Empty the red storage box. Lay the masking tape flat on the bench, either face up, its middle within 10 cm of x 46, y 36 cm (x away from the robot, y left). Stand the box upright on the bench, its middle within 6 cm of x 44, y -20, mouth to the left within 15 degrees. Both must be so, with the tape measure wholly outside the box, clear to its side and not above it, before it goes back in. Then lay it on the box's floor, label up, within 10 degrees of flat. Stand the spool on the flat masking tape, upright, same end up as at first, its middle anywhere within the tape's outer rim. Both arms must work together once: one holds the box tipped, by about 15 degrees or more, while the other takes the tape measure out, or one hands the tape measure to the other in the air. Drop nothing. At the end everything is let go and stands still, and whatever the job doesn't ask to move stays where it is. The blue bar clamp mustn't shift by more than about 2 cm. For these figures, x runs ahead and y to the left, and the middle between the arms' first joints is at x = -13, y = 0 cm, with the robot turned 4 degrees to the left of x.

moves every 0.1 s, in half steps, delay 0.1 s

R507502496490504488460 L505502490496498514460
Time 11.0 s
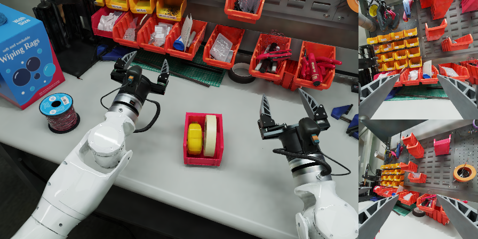C548 R564616371486473595599490512082e579653223 L484620412528487595595517474081e425643272

R514504490480510477460 L511502482490496530460
R521498479471514459469 L523496466486498550471
R524498474461514445488 L529494458483500563490
R531490470458508437500 L534488452485506569500
R529488471456502436500 L537490449484510572500
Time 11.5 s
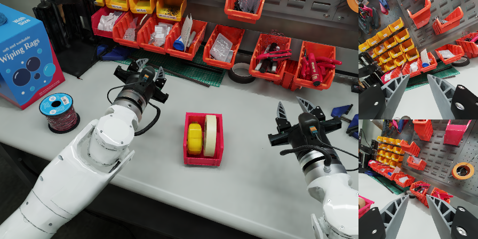C548 R570620367492505600591461509036e590645223 L486623405526512596582550472037e419635276

R534490473454492437500 L535490450484514574500
R532488474454482437500 L538488451486518573500
R545490476457480433500 L534488452491526574500
R545492476459476433500 L534490452491534574500
R544492479463472432500 L526490453495534575500
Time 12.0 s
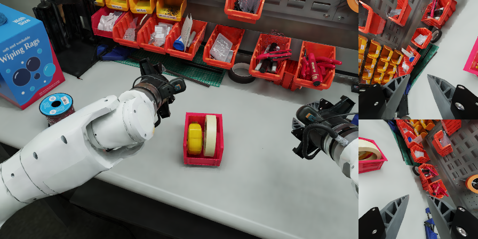C548 R576623359495551586553429545036e612616232 L495624392524543587527584452037e412610288

R540492482467468431500 L531490449499538573500
R537498483472462433500 L533494444501542575500
R531500485475458437500 L533494442503542574500
R526502484479454437500 L541496434503544574500
R521502485482450439500 L544496431505544574500
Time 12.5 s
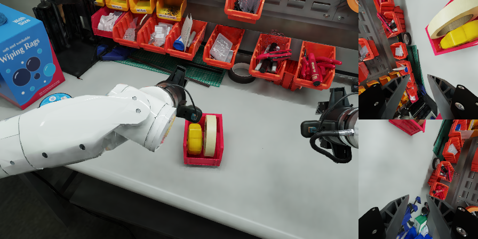C548 R585624353507572569485433573036e616593237 L503624377518559579451575455037e415585295

R519508486483446443500 L547498426503544572500
R519508488484444446500 L549500421500544571500
R523508487483442449500 L553498419497546568500e573416514
R523508487481442449500e503470489 L555500417492548565500e578412504
R521506487484446453500e503470489 L547516446494540556500
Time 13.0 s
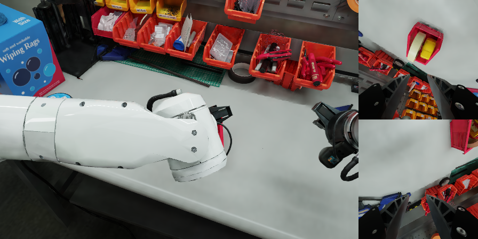C548 R588626350511578561422469554036e616587236 L515625356508570571404525487037e429569300

R521504487485448456500 L548542471493534546500
R516504491489462470500 L530552495493518525500
R513502494492474479500 L514544512496504507500e533478499
R508502498497488490500 L503526511e519474492
R504500501 L497502509
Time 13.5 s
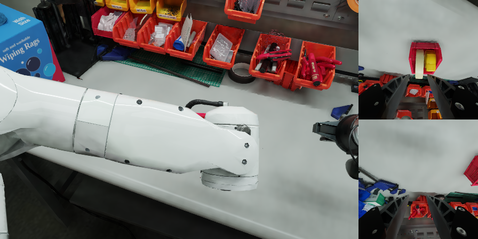C548 R592627347513581557403499522036e617583235 L524634352503575566400499506037e443561302

hold
hold
hold
L501520510
L502540520500502500500
L499552532
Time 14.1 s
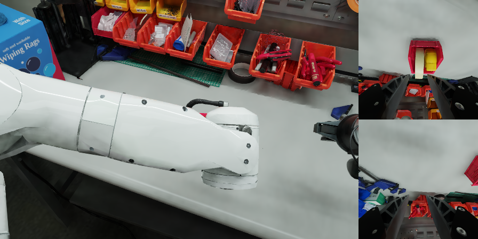C548 R592627347513581558403500522036e617583235 L524636354503574567400499506037e445560301

L499554538e516508506
L497542530e516500504
L494526523
L497512511
L499506502
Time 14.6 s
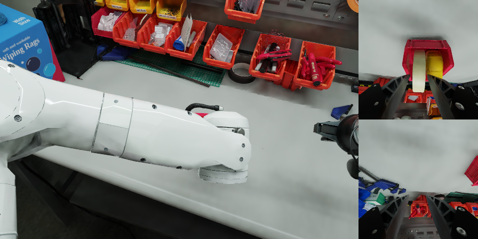C548 R592627347513581558403500522036e617583235 L524646361503574567400499506037e447563303

hold
hold
L500502500500502500462
L500502500500502500462
L500502500501500502476
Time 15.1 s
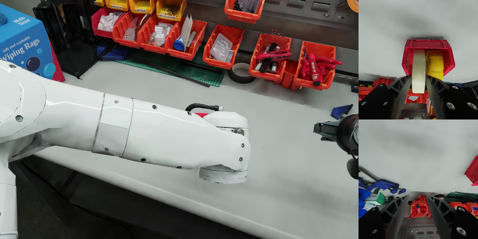C548 R592627347513581558403500522036e617583235 L524646362504574567400499507025e447563303

L500502500501500502476
L498502499500500500476
hold
hold
L500482500
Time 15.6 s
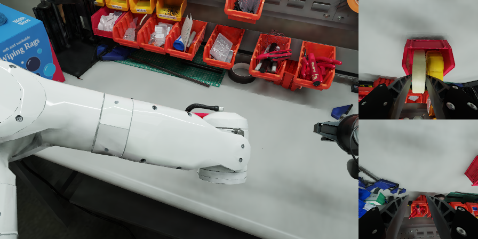C548 R592627347513581558403500522036e617583235 L524646362504574567400499507025e447562303

L500466500
L502426501
L505394503
L497374511505496488490
L486370517506492479490
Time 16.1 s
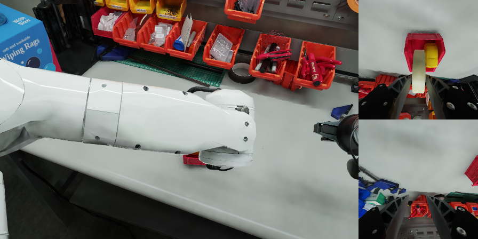C548 R592627347513581558403500522036e617583235 L523633361503575566400499506025e443558300

L456406526508484458490e406488463
L436444532509476441490e372524461
L414488534503474439490
L420508532500478435490
L419524530498478436490
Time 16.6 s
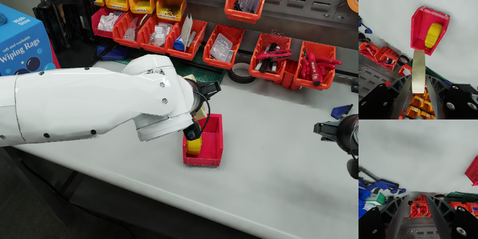C548 R592627347513581558403500522036e617583235 L509617369523566572410542490025e418563290

L419534530496478437490
L419542530491480436490
L415548531489482436490
L416554533488484439490
L414560534487484441490
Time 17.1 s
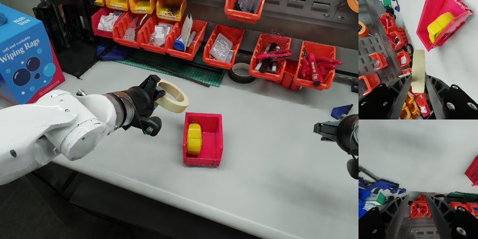C548 R592627347513581558403500522036e617583235 L490626377546550573452584474025e395583274

L438588525489490464490
L462618513493494483490
L488610502496498493490
L496592499
L502558499
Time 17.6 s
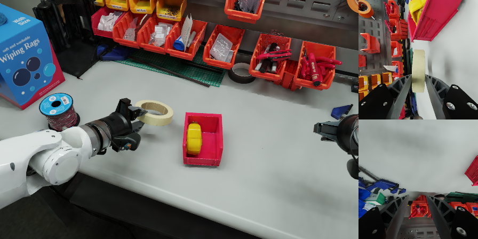C548 R592627347513581558403500522036e617583235 L480649381553542574476591466025e392588270

L500538500
L499512504
L499500504
hold
hold
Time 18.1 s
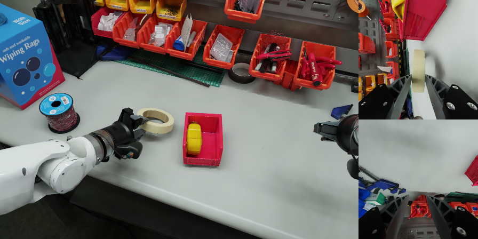C548 R592627347513581558403500522036e617583235 L480656381553542574476591466025e394589273

L499498502500500500540
L499498502500500500540
L500498500500500500540
L502496499502500499523
L502496499502500499509
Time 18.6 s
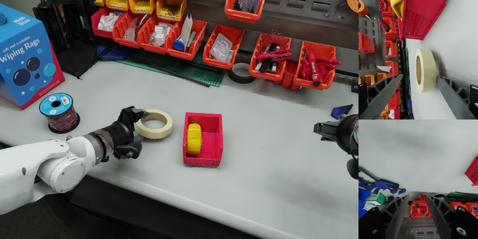C548 R592627347513581558403500522036e617583235 L479656381553542574476591465070e394589273

hold
hold
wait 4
L490502486
L479504473
L472506462
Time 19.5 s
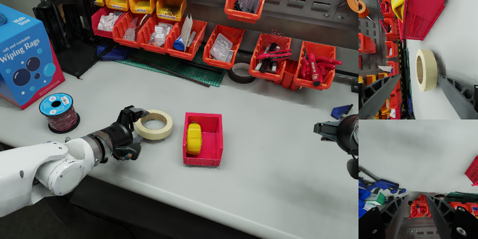C548 R592627347513581558403500522036e617583235 L478656379553542574475591466075e393589270

L472504456
L485460463498502507500
L500416473500504513500
L539386484505510532500
L565402481503514553500
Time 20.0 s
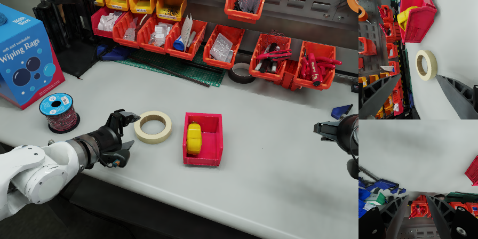C548 R592627347513581558403500522036e617583235 L474649370549549572465587464075e389589261

L591410475501526560500
L594426472498532563500
L593438474498534563500
L589446478496534564500e603432615
L589456478490536564500e623430605
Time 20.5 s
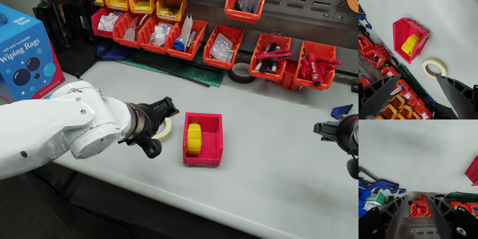C548 R592627347513581558403500522036e617583235 L493633362528575560417550476075e402578281

L593462476485538561500
L583484490485538555500
L575504500485536546500
L541526511489518526500e589466519
L516538520497504509500e541478504
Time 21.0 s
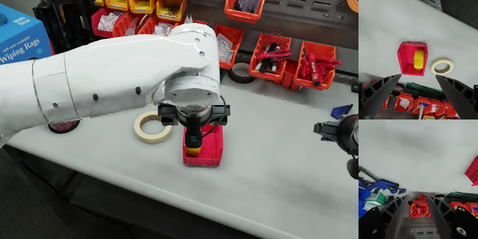C548 R592627347513581558403500522036e617583235 L514630358505590543400503505075e433563300

L493522517
L497508505
hold
hold
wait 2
L497520509500498500472
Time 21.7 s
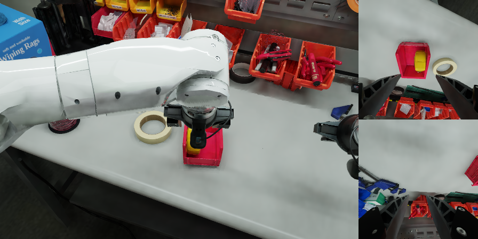C548 R592627347513581558403500522036e617583235 L514634360502591542400500505075e438561300

L496540520500496500472
L494558523500496500485
L497562524
L497550518e512508507
L497536511e511502503
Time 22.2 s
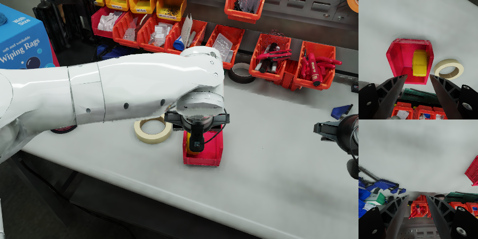C548 R592627347513581558403500522036e617583235 L514645365502590543400501504048e440565302

L498514507
L499504502
hold
hold
L500500500500500500460
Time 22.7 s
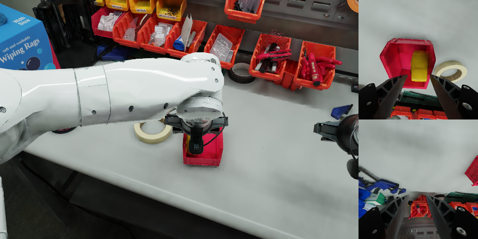C548 R592627347513581558403500522036e617583235 L514647366502590543400500503048e441565303

L500500500500500500460
L500500500500500500463
L500500500500500500462
L500500500500500500462
hold
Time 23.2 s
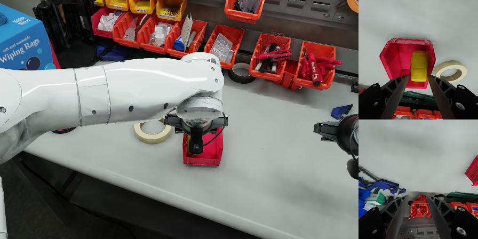C548 R592627347513581558403500522036e617583235 L514647366502590543400500503038e441565302

hold
L502490499
L503480497
R477502501498498499500 L507450496
R457504502496496499500 L510422499
R418506506492494500500 L507394504503498495490
R398506508492494500500 L502382506502496491490
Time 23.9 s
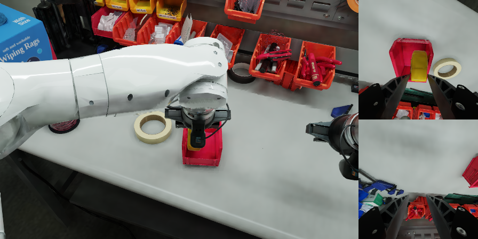C548 R586628347512582555402500522036e615582238 L514638365501591541400500503038e440562301

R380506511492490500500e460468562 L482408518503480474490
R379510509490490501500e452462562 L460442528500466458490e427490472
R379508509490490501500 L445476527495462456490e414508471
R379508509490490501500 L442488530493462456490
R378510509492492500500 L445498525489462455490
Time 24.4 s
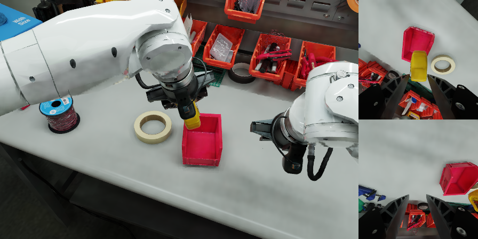C548 R557631349507587548401500515036e604576254 L506623370517589541406528479038e427560295

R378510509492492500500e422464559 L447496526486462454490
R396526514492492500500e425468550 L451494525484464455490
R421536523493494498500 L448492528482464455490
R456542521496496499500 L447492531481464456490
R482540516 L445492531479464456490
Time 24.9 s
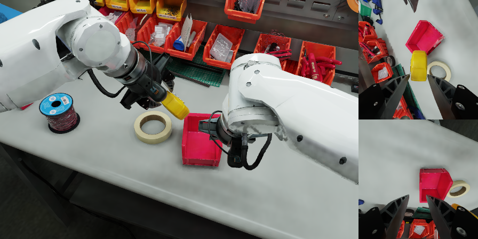C548 R532637353504590543400500509036e588572267 L493624375540584537437554444038e411569289

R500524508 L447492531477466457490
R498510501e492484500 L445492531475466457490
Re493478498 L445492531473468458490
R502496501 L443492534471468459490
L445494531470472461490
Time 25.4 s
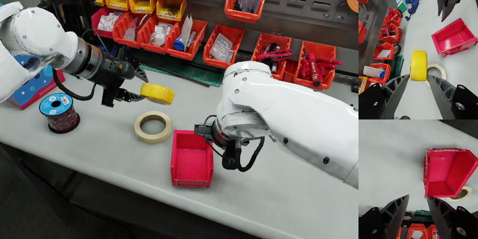C548 R531642355503591542400500508036e585572268 L480624382560573531480552417038e404577285

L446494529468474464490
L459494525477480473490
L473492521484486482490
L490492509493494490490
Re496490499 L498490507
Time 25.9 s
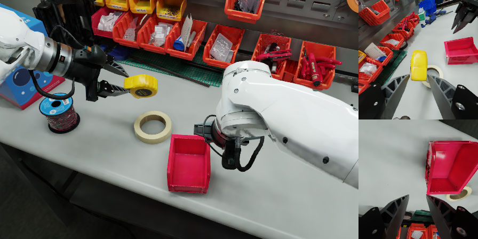C548 R530641354503591542400500508036e585571268 L469625387571564528506534406038e405580287

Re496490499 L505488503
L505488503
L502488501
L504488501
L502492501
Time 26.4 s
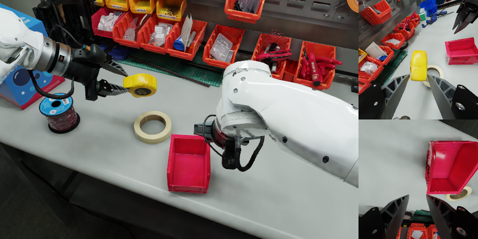C548 R531641355503591542400500508036e585570268 L469624387572564528507534406038e406580287

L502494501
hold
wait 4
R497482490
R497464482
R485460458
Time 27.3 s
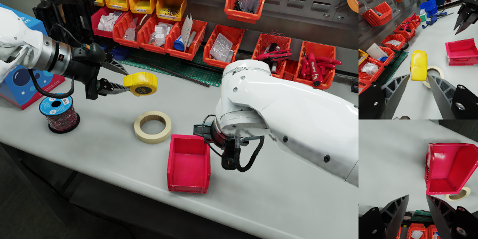C548 R530640353503591542400500508036e585569267 L470624387572563528507534406038e405580287

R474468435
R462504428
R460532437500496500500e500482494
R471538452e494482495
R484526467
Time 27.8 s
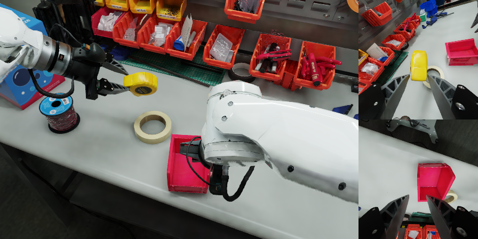C548 R522639338502591542400499508036e587565265 L470624387572563528507534406038e405580287

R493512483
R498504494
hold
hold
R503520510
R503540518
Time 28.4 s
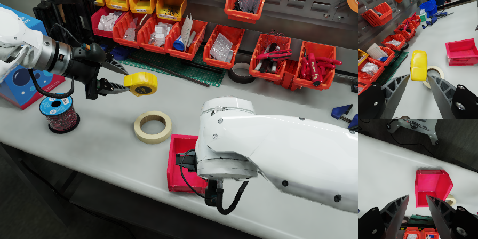C548 R521642336503591542400499507036e586564265 L470624387572563528507534406038e405580287

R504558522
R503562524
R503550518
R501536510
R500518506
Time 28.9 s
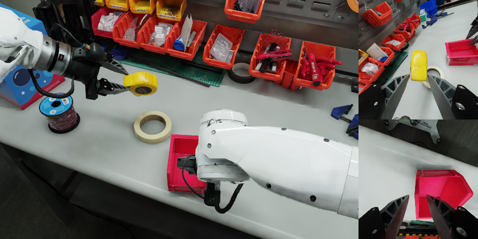C548 R521654341503591542400500507036e584569268 L470624387572563528507534406038e405580287

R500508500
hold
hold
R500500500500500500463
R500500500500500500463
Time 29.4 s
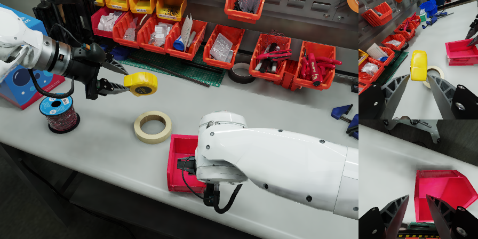C548 R521655342503591542400500507029e584570268 L470624387572563528507534406038e405580287

R500500500500500500479
hold
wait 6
R504486499500502500498
R508470498500506500498
R532458495495522504498
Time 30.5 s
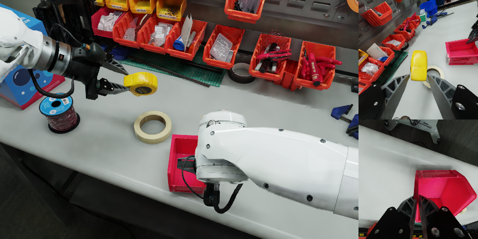C548 R522654341503591541400500508002e584570268 L470624387572563528507534406038e405580287

R553450495493538506498
R572462497492550507498
R579478493490554509498
R583490492492558507498e511476482
R583492490493558504498e506470484
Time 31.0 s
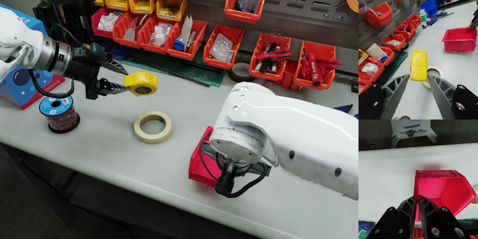C548 R537648337512595529412497547002e588567265 L470624387572563528507534406038e405580287

R588490493496558499498
R589492490496560499498
R586494489496558499498
R584496487497558497498e493472490
R584496487498560494498e485464492
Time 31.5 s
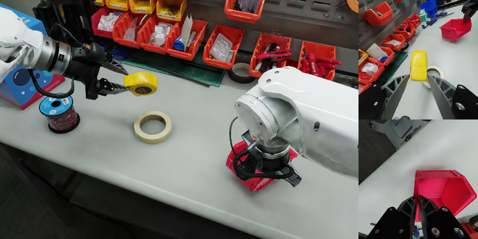C548 R559648333523596513448501586002e589564263 L470624387572563528507534406038e405580287

R592490493501558489498
R589492490501558489498
R584496487501558489498
R581502486502556487498e477486507
R581506486504556484498e472486510
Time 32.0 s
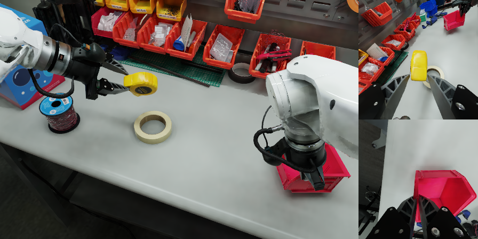C548 R581647329534594497500504600002e587561263 L470624387572563528507534406038e405580287

R574516495504544484498
R553536495503532489498
R525540494501518496498
R510530499499506498498e482500510
R502512501e481490506
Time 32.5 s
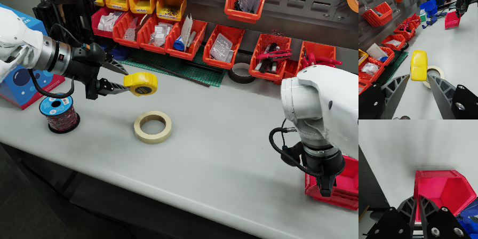C548 R593654327540591487530500595003e584562265 L470624387572563528507534406038e405580287

R506502500
R504502499
hold
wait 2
R499502498500500500540 L520500490492496494490
R499502498500500500540 L541500477486492488490
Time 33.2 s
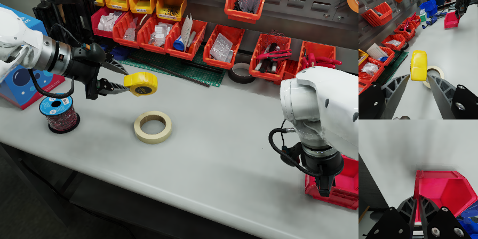C548 R594655327540591487530500595008e581561266 L470623387572563528508533406038e405580287

R500500500500500500540 L572504460477490480490
R501498502502500499540e484484501 L591508448469488474490
R495476504502500499534e474470497 L601510441464488471490
R495446506501500498519 L603510438462488472490
R478420511508500506505 L604510437461490474490
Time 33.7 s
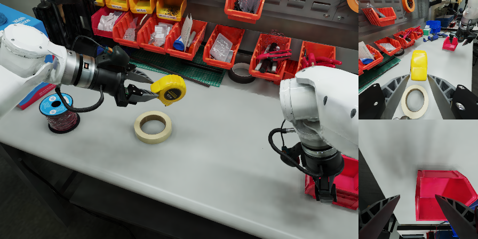C548 R593653327541590487531500595078e580558264 L491623377582551524525505403038e403583285

R469400515516498512500 L606510435461492474490
R454410520536496531500 L606510435459492475490e504530507
R446430520553496545500e597448385 L608512434459494475490e510532512
R443442513555496552500e618484371 L610508434458496473490
R445446512555494552500 L607510433457498475490
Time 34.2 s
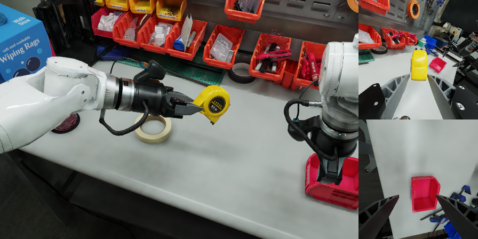C548 R584633332518597515530480593080e592548248 L518623363592536517531462413038e404588286

R441450511555494557500 L600510437458500479490
R438450510553494559500 L597508440462500478490
R441450511553494559500 L574506455472500483490
R442454509549492560500 L552506464480502489490
R441472518541492554500 L526500482490502495490
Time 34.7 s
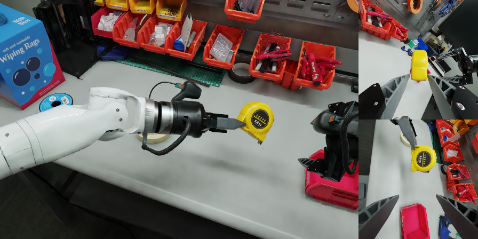C548 R569619337471574560541453578080e616563221 L540625351597523510524431431038e410593291

R442488530535494548500 L511500488
R452510529517496528500 L502500493e500512500
R470524526502500512500 L503498495e499510498
R482512518e498506521 L503498495
R491504505e500508508 L501500496
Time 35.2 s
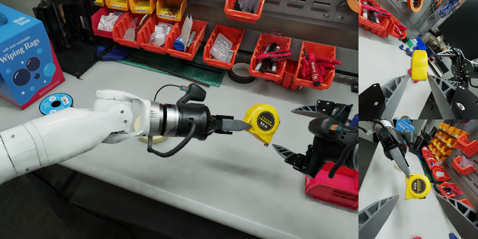C548 R559618344452551571551450570080e620574217 L542625350597522509522429433038e411594292

R496500501
hold
hold
hold
hold
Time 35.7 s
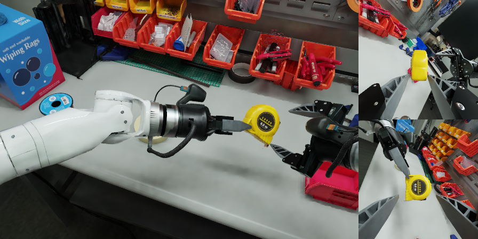C548 R558618344451550571551450570080e620575217 L542625349597522508522429433038e411594292

hold
hold
hold
hold
R500518513501498498500
R499536525
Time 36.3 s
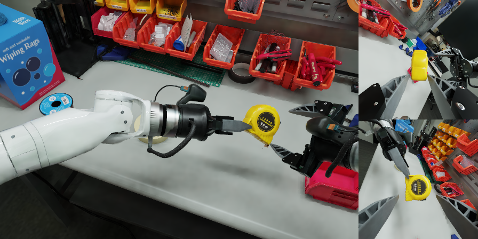C548 R558619344451550572551450570080e620575218 L542625349597522508522429433038e411595292

R497546530
R490540530
R487528525
R487518519
R484506515
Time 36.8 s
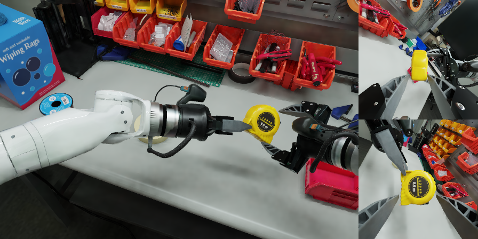C548 R556626351451550571551449570080e619574226 L542625349597522508522429433038e411595292

R481496514
R481490512
R482490510
R489494505
R494496502
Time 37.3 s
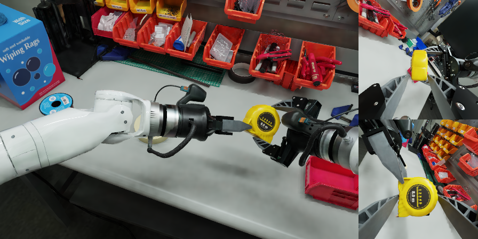C548 R552625354451550571551450570080e617573230 L542625349597522508522429433038e411595292

hold
hold
R498500501500498500460
R498500501500498500460
R500498500500500500460
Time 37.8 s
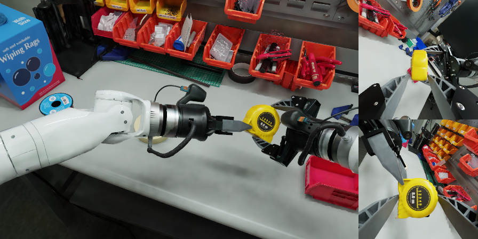C548 R552625354451550571550450570080e617573230 L542625349597522508522429433038e411595292

R500500500500500500460
R500500500500498500460
hold
hold
hold
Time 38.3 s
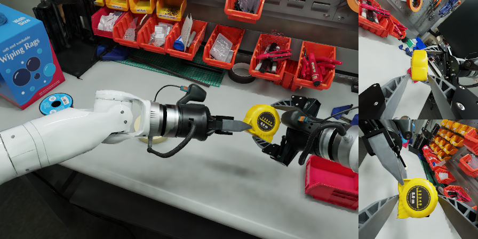C548 R552625354450550571550450571080e617573230 L542625349597522508522429433038e411595292

hold
L500500500500500500540
L500500500500500500540
L500502500500500500537
L500504500500500500516
L500504500
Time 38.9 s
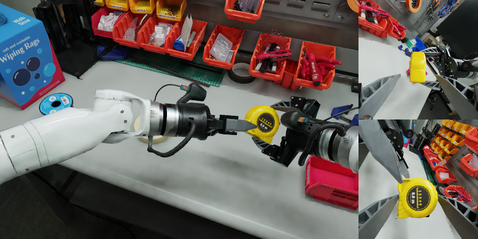C548 R552625354450551570550450571080e617573230 L542624349597521508521429432079e410594292

L500506500
L500504500
hold
L477498499
L455492497
L416490500503496503500
L392490501507496504500
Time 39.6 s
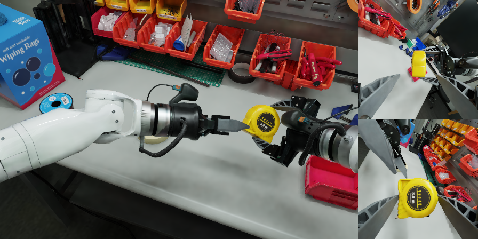C548 R552625354450550571550450571080e617573230 L536624349597522508522430432080e407594288

R511502495490508503490 L368500512514492506500
R522504489481516506490 L360512519521488508500
R531500485474524510490 L354516521523486508500
R540498482470530511490 L353518519521486508500
R544500481470534511490 L352520521520486511500
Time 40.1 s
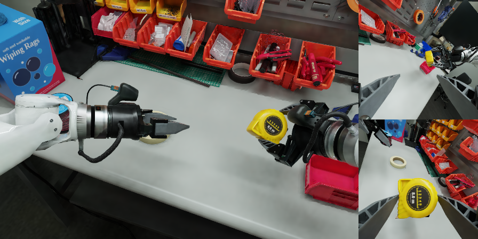C548 R557627352457560568562464570080e617572229 L501625352595525520531444423080e393591270

R544500481472538510490 L352518523522486512500
R544502481473540508490 L351518524522486512500
R542502479475538507490 L351520524520486513500
R540504480475538507490 L349522526521484515500
R540506480478540509490 L352526528522484517500
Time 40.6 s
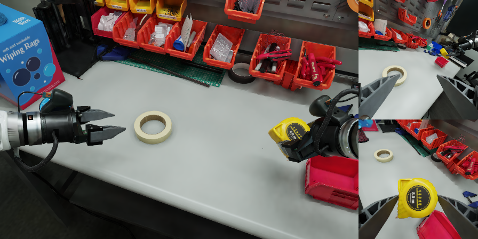C548 R570629346476574562586487549080e617570228 L464630357588530536545465418080e386588255

R540510480477540507490 L353532531524484518500
R542512479477540507490 L356536535525484520500e498486494
R540512482479540506490 L358544536525484522500e501488504
R544518481478540504490e479458515 L358550536526484526500
R544522479478542504490e475452516 L363552539524484526500
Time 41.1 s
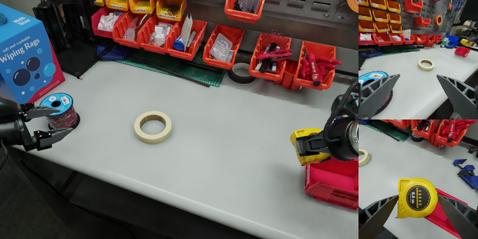C548 R581632341492585552599501513080e615566231 L428638366577533555559496420080e386587252

R551518481480544502490 L366554540523484527500
R548522479480542502490 L393562540515488521500
R544524481481542499490 L416570540508492512500
R535520485487532498490 L449558532504496505500
R524514491493522498490 L466550520
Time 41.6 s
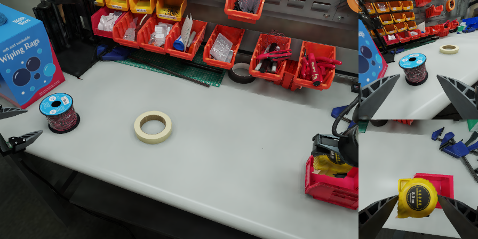C548 R592638335507593536596503473080e609558236 L402651376566534567565518427080e389592263

R511508495498512499490 L482524510
R503504497 L492512502
R498502499 L496500499
R497502497
R498502499
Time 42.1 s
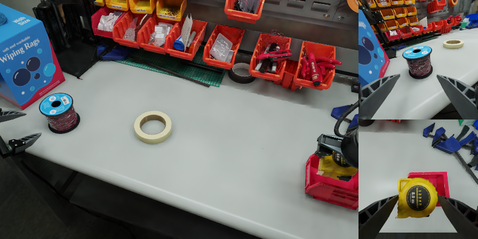C548 R595639334511594533594501466080e608558237 L399656378565535568566519427080e392596268

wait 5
R518508505501500504490
R537514512504498505490
R536536510
R518556505
R504568499
R503570497
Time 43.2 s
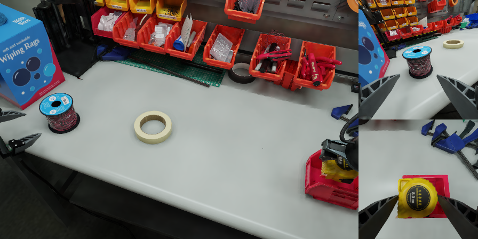C548 R600647337509593535594503467080e610562237 L398656378565535568566519427080e392596268

R501566496
R501562496
R501544496
R501530496
R500514500
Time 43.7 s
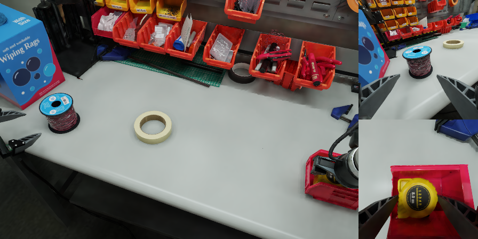C548 R600661336509593535594504467080e611567240 L398656378565535568566519427080e392596268

R502506499e506512498
Re506510498
hold
hold
hold
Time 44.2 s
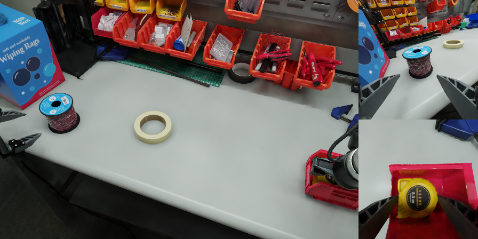C548 R600662336509593535594504467080e612569240 L398656378565535568566519427080e392596269

R502502499500500500514 L515508516
L533518532
R500488494 L547522540500502500500
R497472489 L546522541
R495448485 L533516532
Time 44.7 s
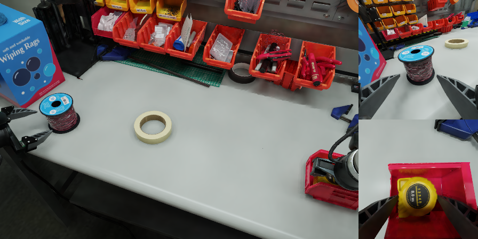C548 R600660335509593535594503467080e612568238 L406659386565535567566519427080e394598272

R492432481 L521512521
R492416481 L507508510
R492408479 L503504503
R494424487
R494446495
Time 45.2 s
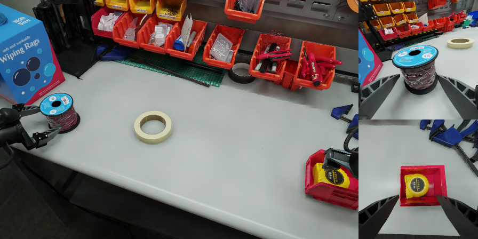C548 R599643330509594534594503467080e613563232 L409661388565535567566519427080e396600275

R497474497
R498490501
hold
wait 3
R475494506503494503500 L513502500498504501500
R452488514506488507500 L526504503498506501500
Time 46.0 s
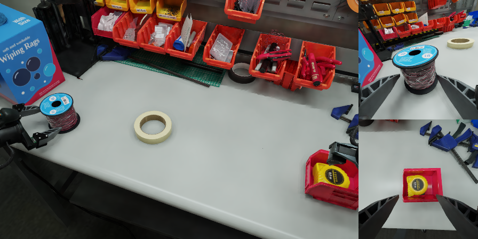C548 R598639330508593535595504468080e613561230 L409661388565536567565519427080e397600276

R418480527514478511500 L547500503500512500500
R393478532519470513500 L561498501501516498500
R373478536521466515500 L573498499501520498500
R367480538524466516500 L577496498502522499500
R361488537525468513500 L579494497502522499500
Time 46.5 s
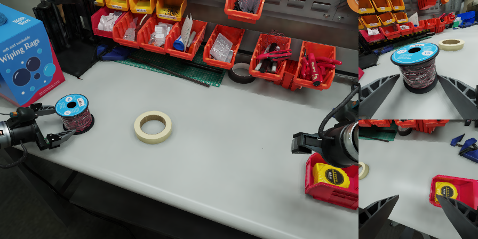C548 R569632339485585551598520496080e612563233 L424662388574537556554518418081e400601280

R361496537525468513500 L579492497502520499500
R356508537523468514500e493538548 L577492498502520499500
R360516535522470512500e487544556 L578492496501520498500
R353526533522470512500 L568494496502516499500
R356532535522472512500 L556492498502512499500
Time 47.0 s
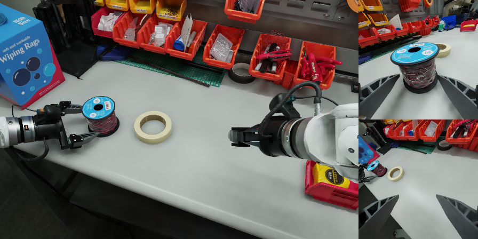C548 R538632349464570562593527525080e610569242 L441662386582537544540518410081e404602284

R360536534524474510500 L543492498501508498500
R362536533526476509500 L531496499
R357536532526476509500e450566571 L515498500
R360536534526478509500e441576570 L506498498
R358536536524480512500
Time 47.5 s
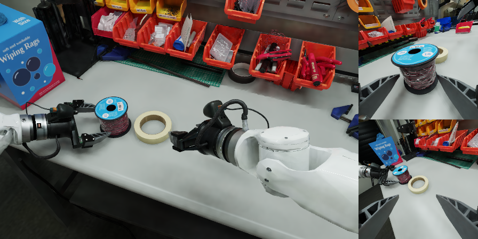C548 R502638359444550567583523551080e599581259 L449662386584536541536518409081e405602286

R359538538524480512500
R382548544517486507500
R404558549509494502500
R438544544e427552528
R459532531e450540515
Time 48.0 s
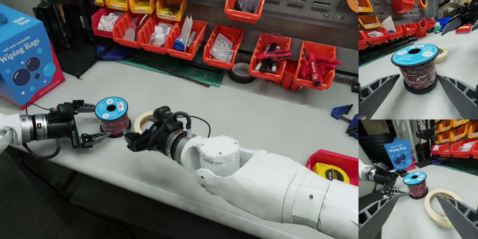C548 R473648371434535566574518564080e579595273 L449662386584536540536518409081e405602285

R482516518
R490506503
hold
hold
hold
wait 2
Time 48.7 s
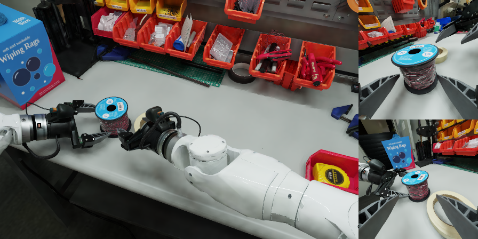C548 R469651374434535566574519564080e572599275 L449661386584536540536518409081e405602285

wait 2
R486512515 L500498500
R469522530 L499498498
R457528538 L498498499
R454528543
R464520534 L498498499
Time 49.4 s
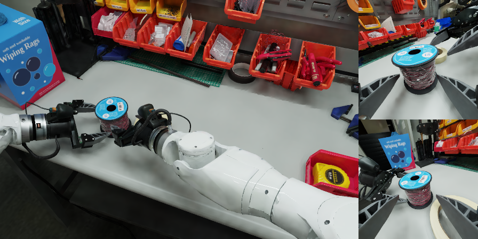C548 R463654380433534566574519565080e563602277 L449661386584535540536519409081e404601285

R476510524
R489504514
R497502505
hold
hold
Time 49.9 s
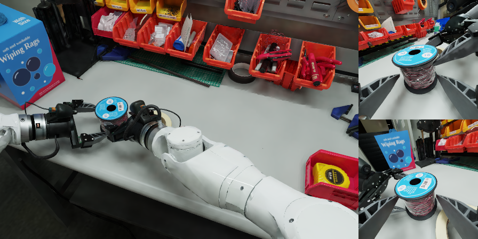C548 R458656384434534566574519564080e553605277 L449661386584535540536519409081e404601285

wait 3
R492502502 L510500499
R484500503 L518500497
R484500501 L519498494
R482500497 L522500491
R484486496 L522484491500506500500
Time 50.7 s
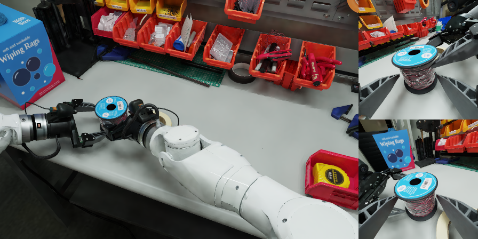C548 R457656386434535567575518564082e552604278 L448661386583536543539519410082e403600283

R486470494 L522470489500508500500
R488446493 L524446491501508498500
R488424495 L525430493501506496500
R511428495504496505500 L548434492503506495500
R533440492504496505500e558486497 L569448488503506497500
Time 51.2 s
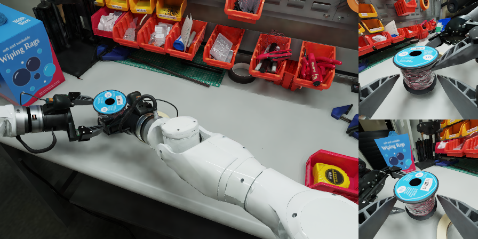C548 R458648385435536567575518563083e555600278 L449652386583537542538518409082e400596281

R550466487e567496493 L585472483501506498500
R554480486 L591486483501506496500
R558490485 L594498480501508496500
R558490485 L592498481501508498500
R552492485 L588498480499506498500
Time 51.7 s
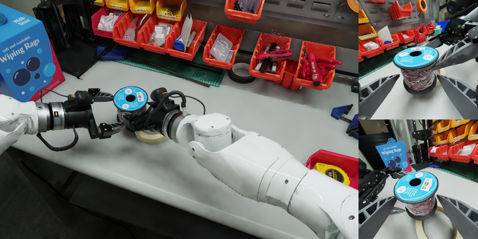C548 R474645384435535567575518564083e571599276 L466649384583537542538519409082e397594278

R548490486 L584498481
R531490486 L566498484501506498500
R518488490e524508489 L552496486501506498500
R500486492e511508495 L534494488
R488486493 L524494489
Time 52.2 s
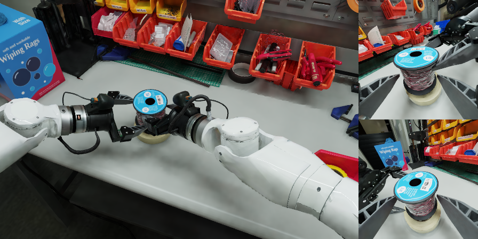C548 R487646382435535567575518564083e580599272 L478650383583537542537519409081e398594279

R484486494 L520494490
R484486494 L521494492
R484484494 L521494492
R484484494 L520494490
R484486494 L520494490
R484486494 L521494492
R484486494 L520494490
R484484494 L520494490
R484484494 L520494490
R484486494 L520494490
R484486494 L520494490
R485494492 L519504488
R484504490 L519514486
R484512490 L521520485
R485514492 L519522488
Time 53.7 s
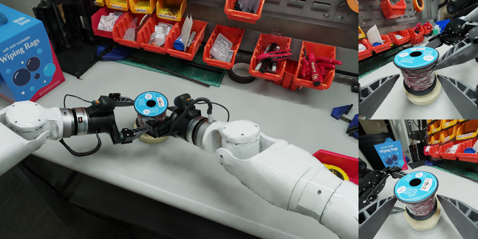C548 R487648381435535567575518564083e581600272 L478652382583537542538519409081e398594279

R484508494 L520516490
R483508493 L520514490
R485506492 L520508490
R484506490 L519508488
R494506487 L509506489
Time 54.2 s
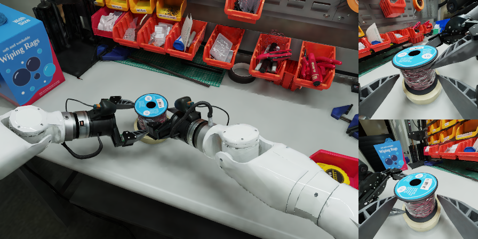C548 R487649382434534568575518564083e580602272 L478654383583536543538520410082e399595280

R504504486 L501506489
R508504485 L495506491
R510502491 L491504497
R516500491 L482502497
R521498487 L476500497
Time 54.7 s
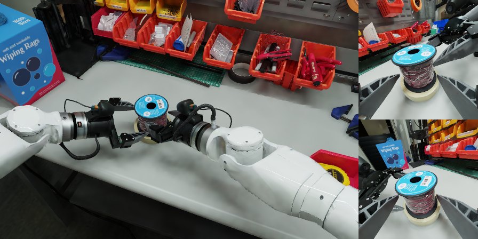C548 R488650380433534566574519565081e583601270 L477655381585536540535519408081e399595279

R530488476 L462492491
R538478468 L453486483
R545472462 L446476479
R548470457 L444470475
R537474464e545496463 L455472482
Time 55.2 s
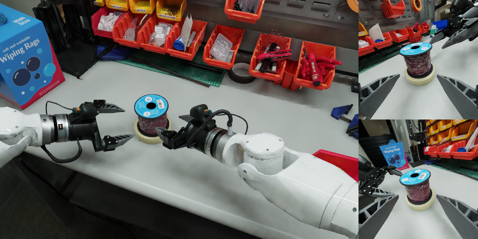C548 R497647372433534566574519565081e593599265 L466652376584537539535518408081e395594274

R528480475e533502471 L469478488
R511486486 L488486493
R505494496 L496492501
L502496501
L502496501
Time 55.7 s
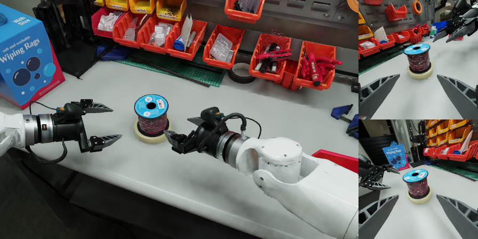C548 R502644368433534566574519565081e599599260 L460649374584536540535518408081e392592270

L502496501
L501496502
hold
hold
hold
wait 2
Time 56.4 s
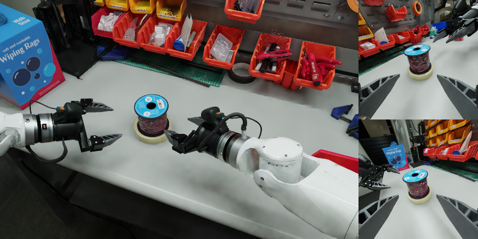C548 R502644368433534566574519565081e599599260 L461649374584536540535519408081e393592270

hold
hold
hold
hold
hold
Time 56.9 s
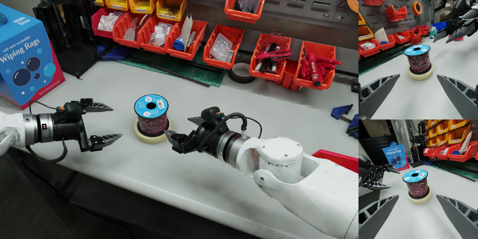C548 R502644368433534566574519565081e599599260 L461649374584536540535519408081e393592270

hold
hold
hold
hold
hold
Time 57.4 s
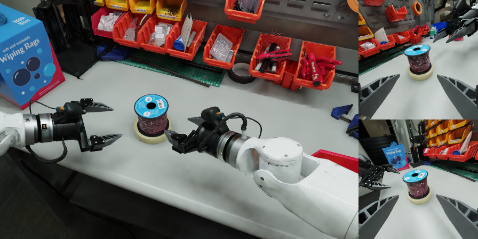C548 R502644368433534566574519565081e599599260 L461649374584536540535519408081e393592270

done
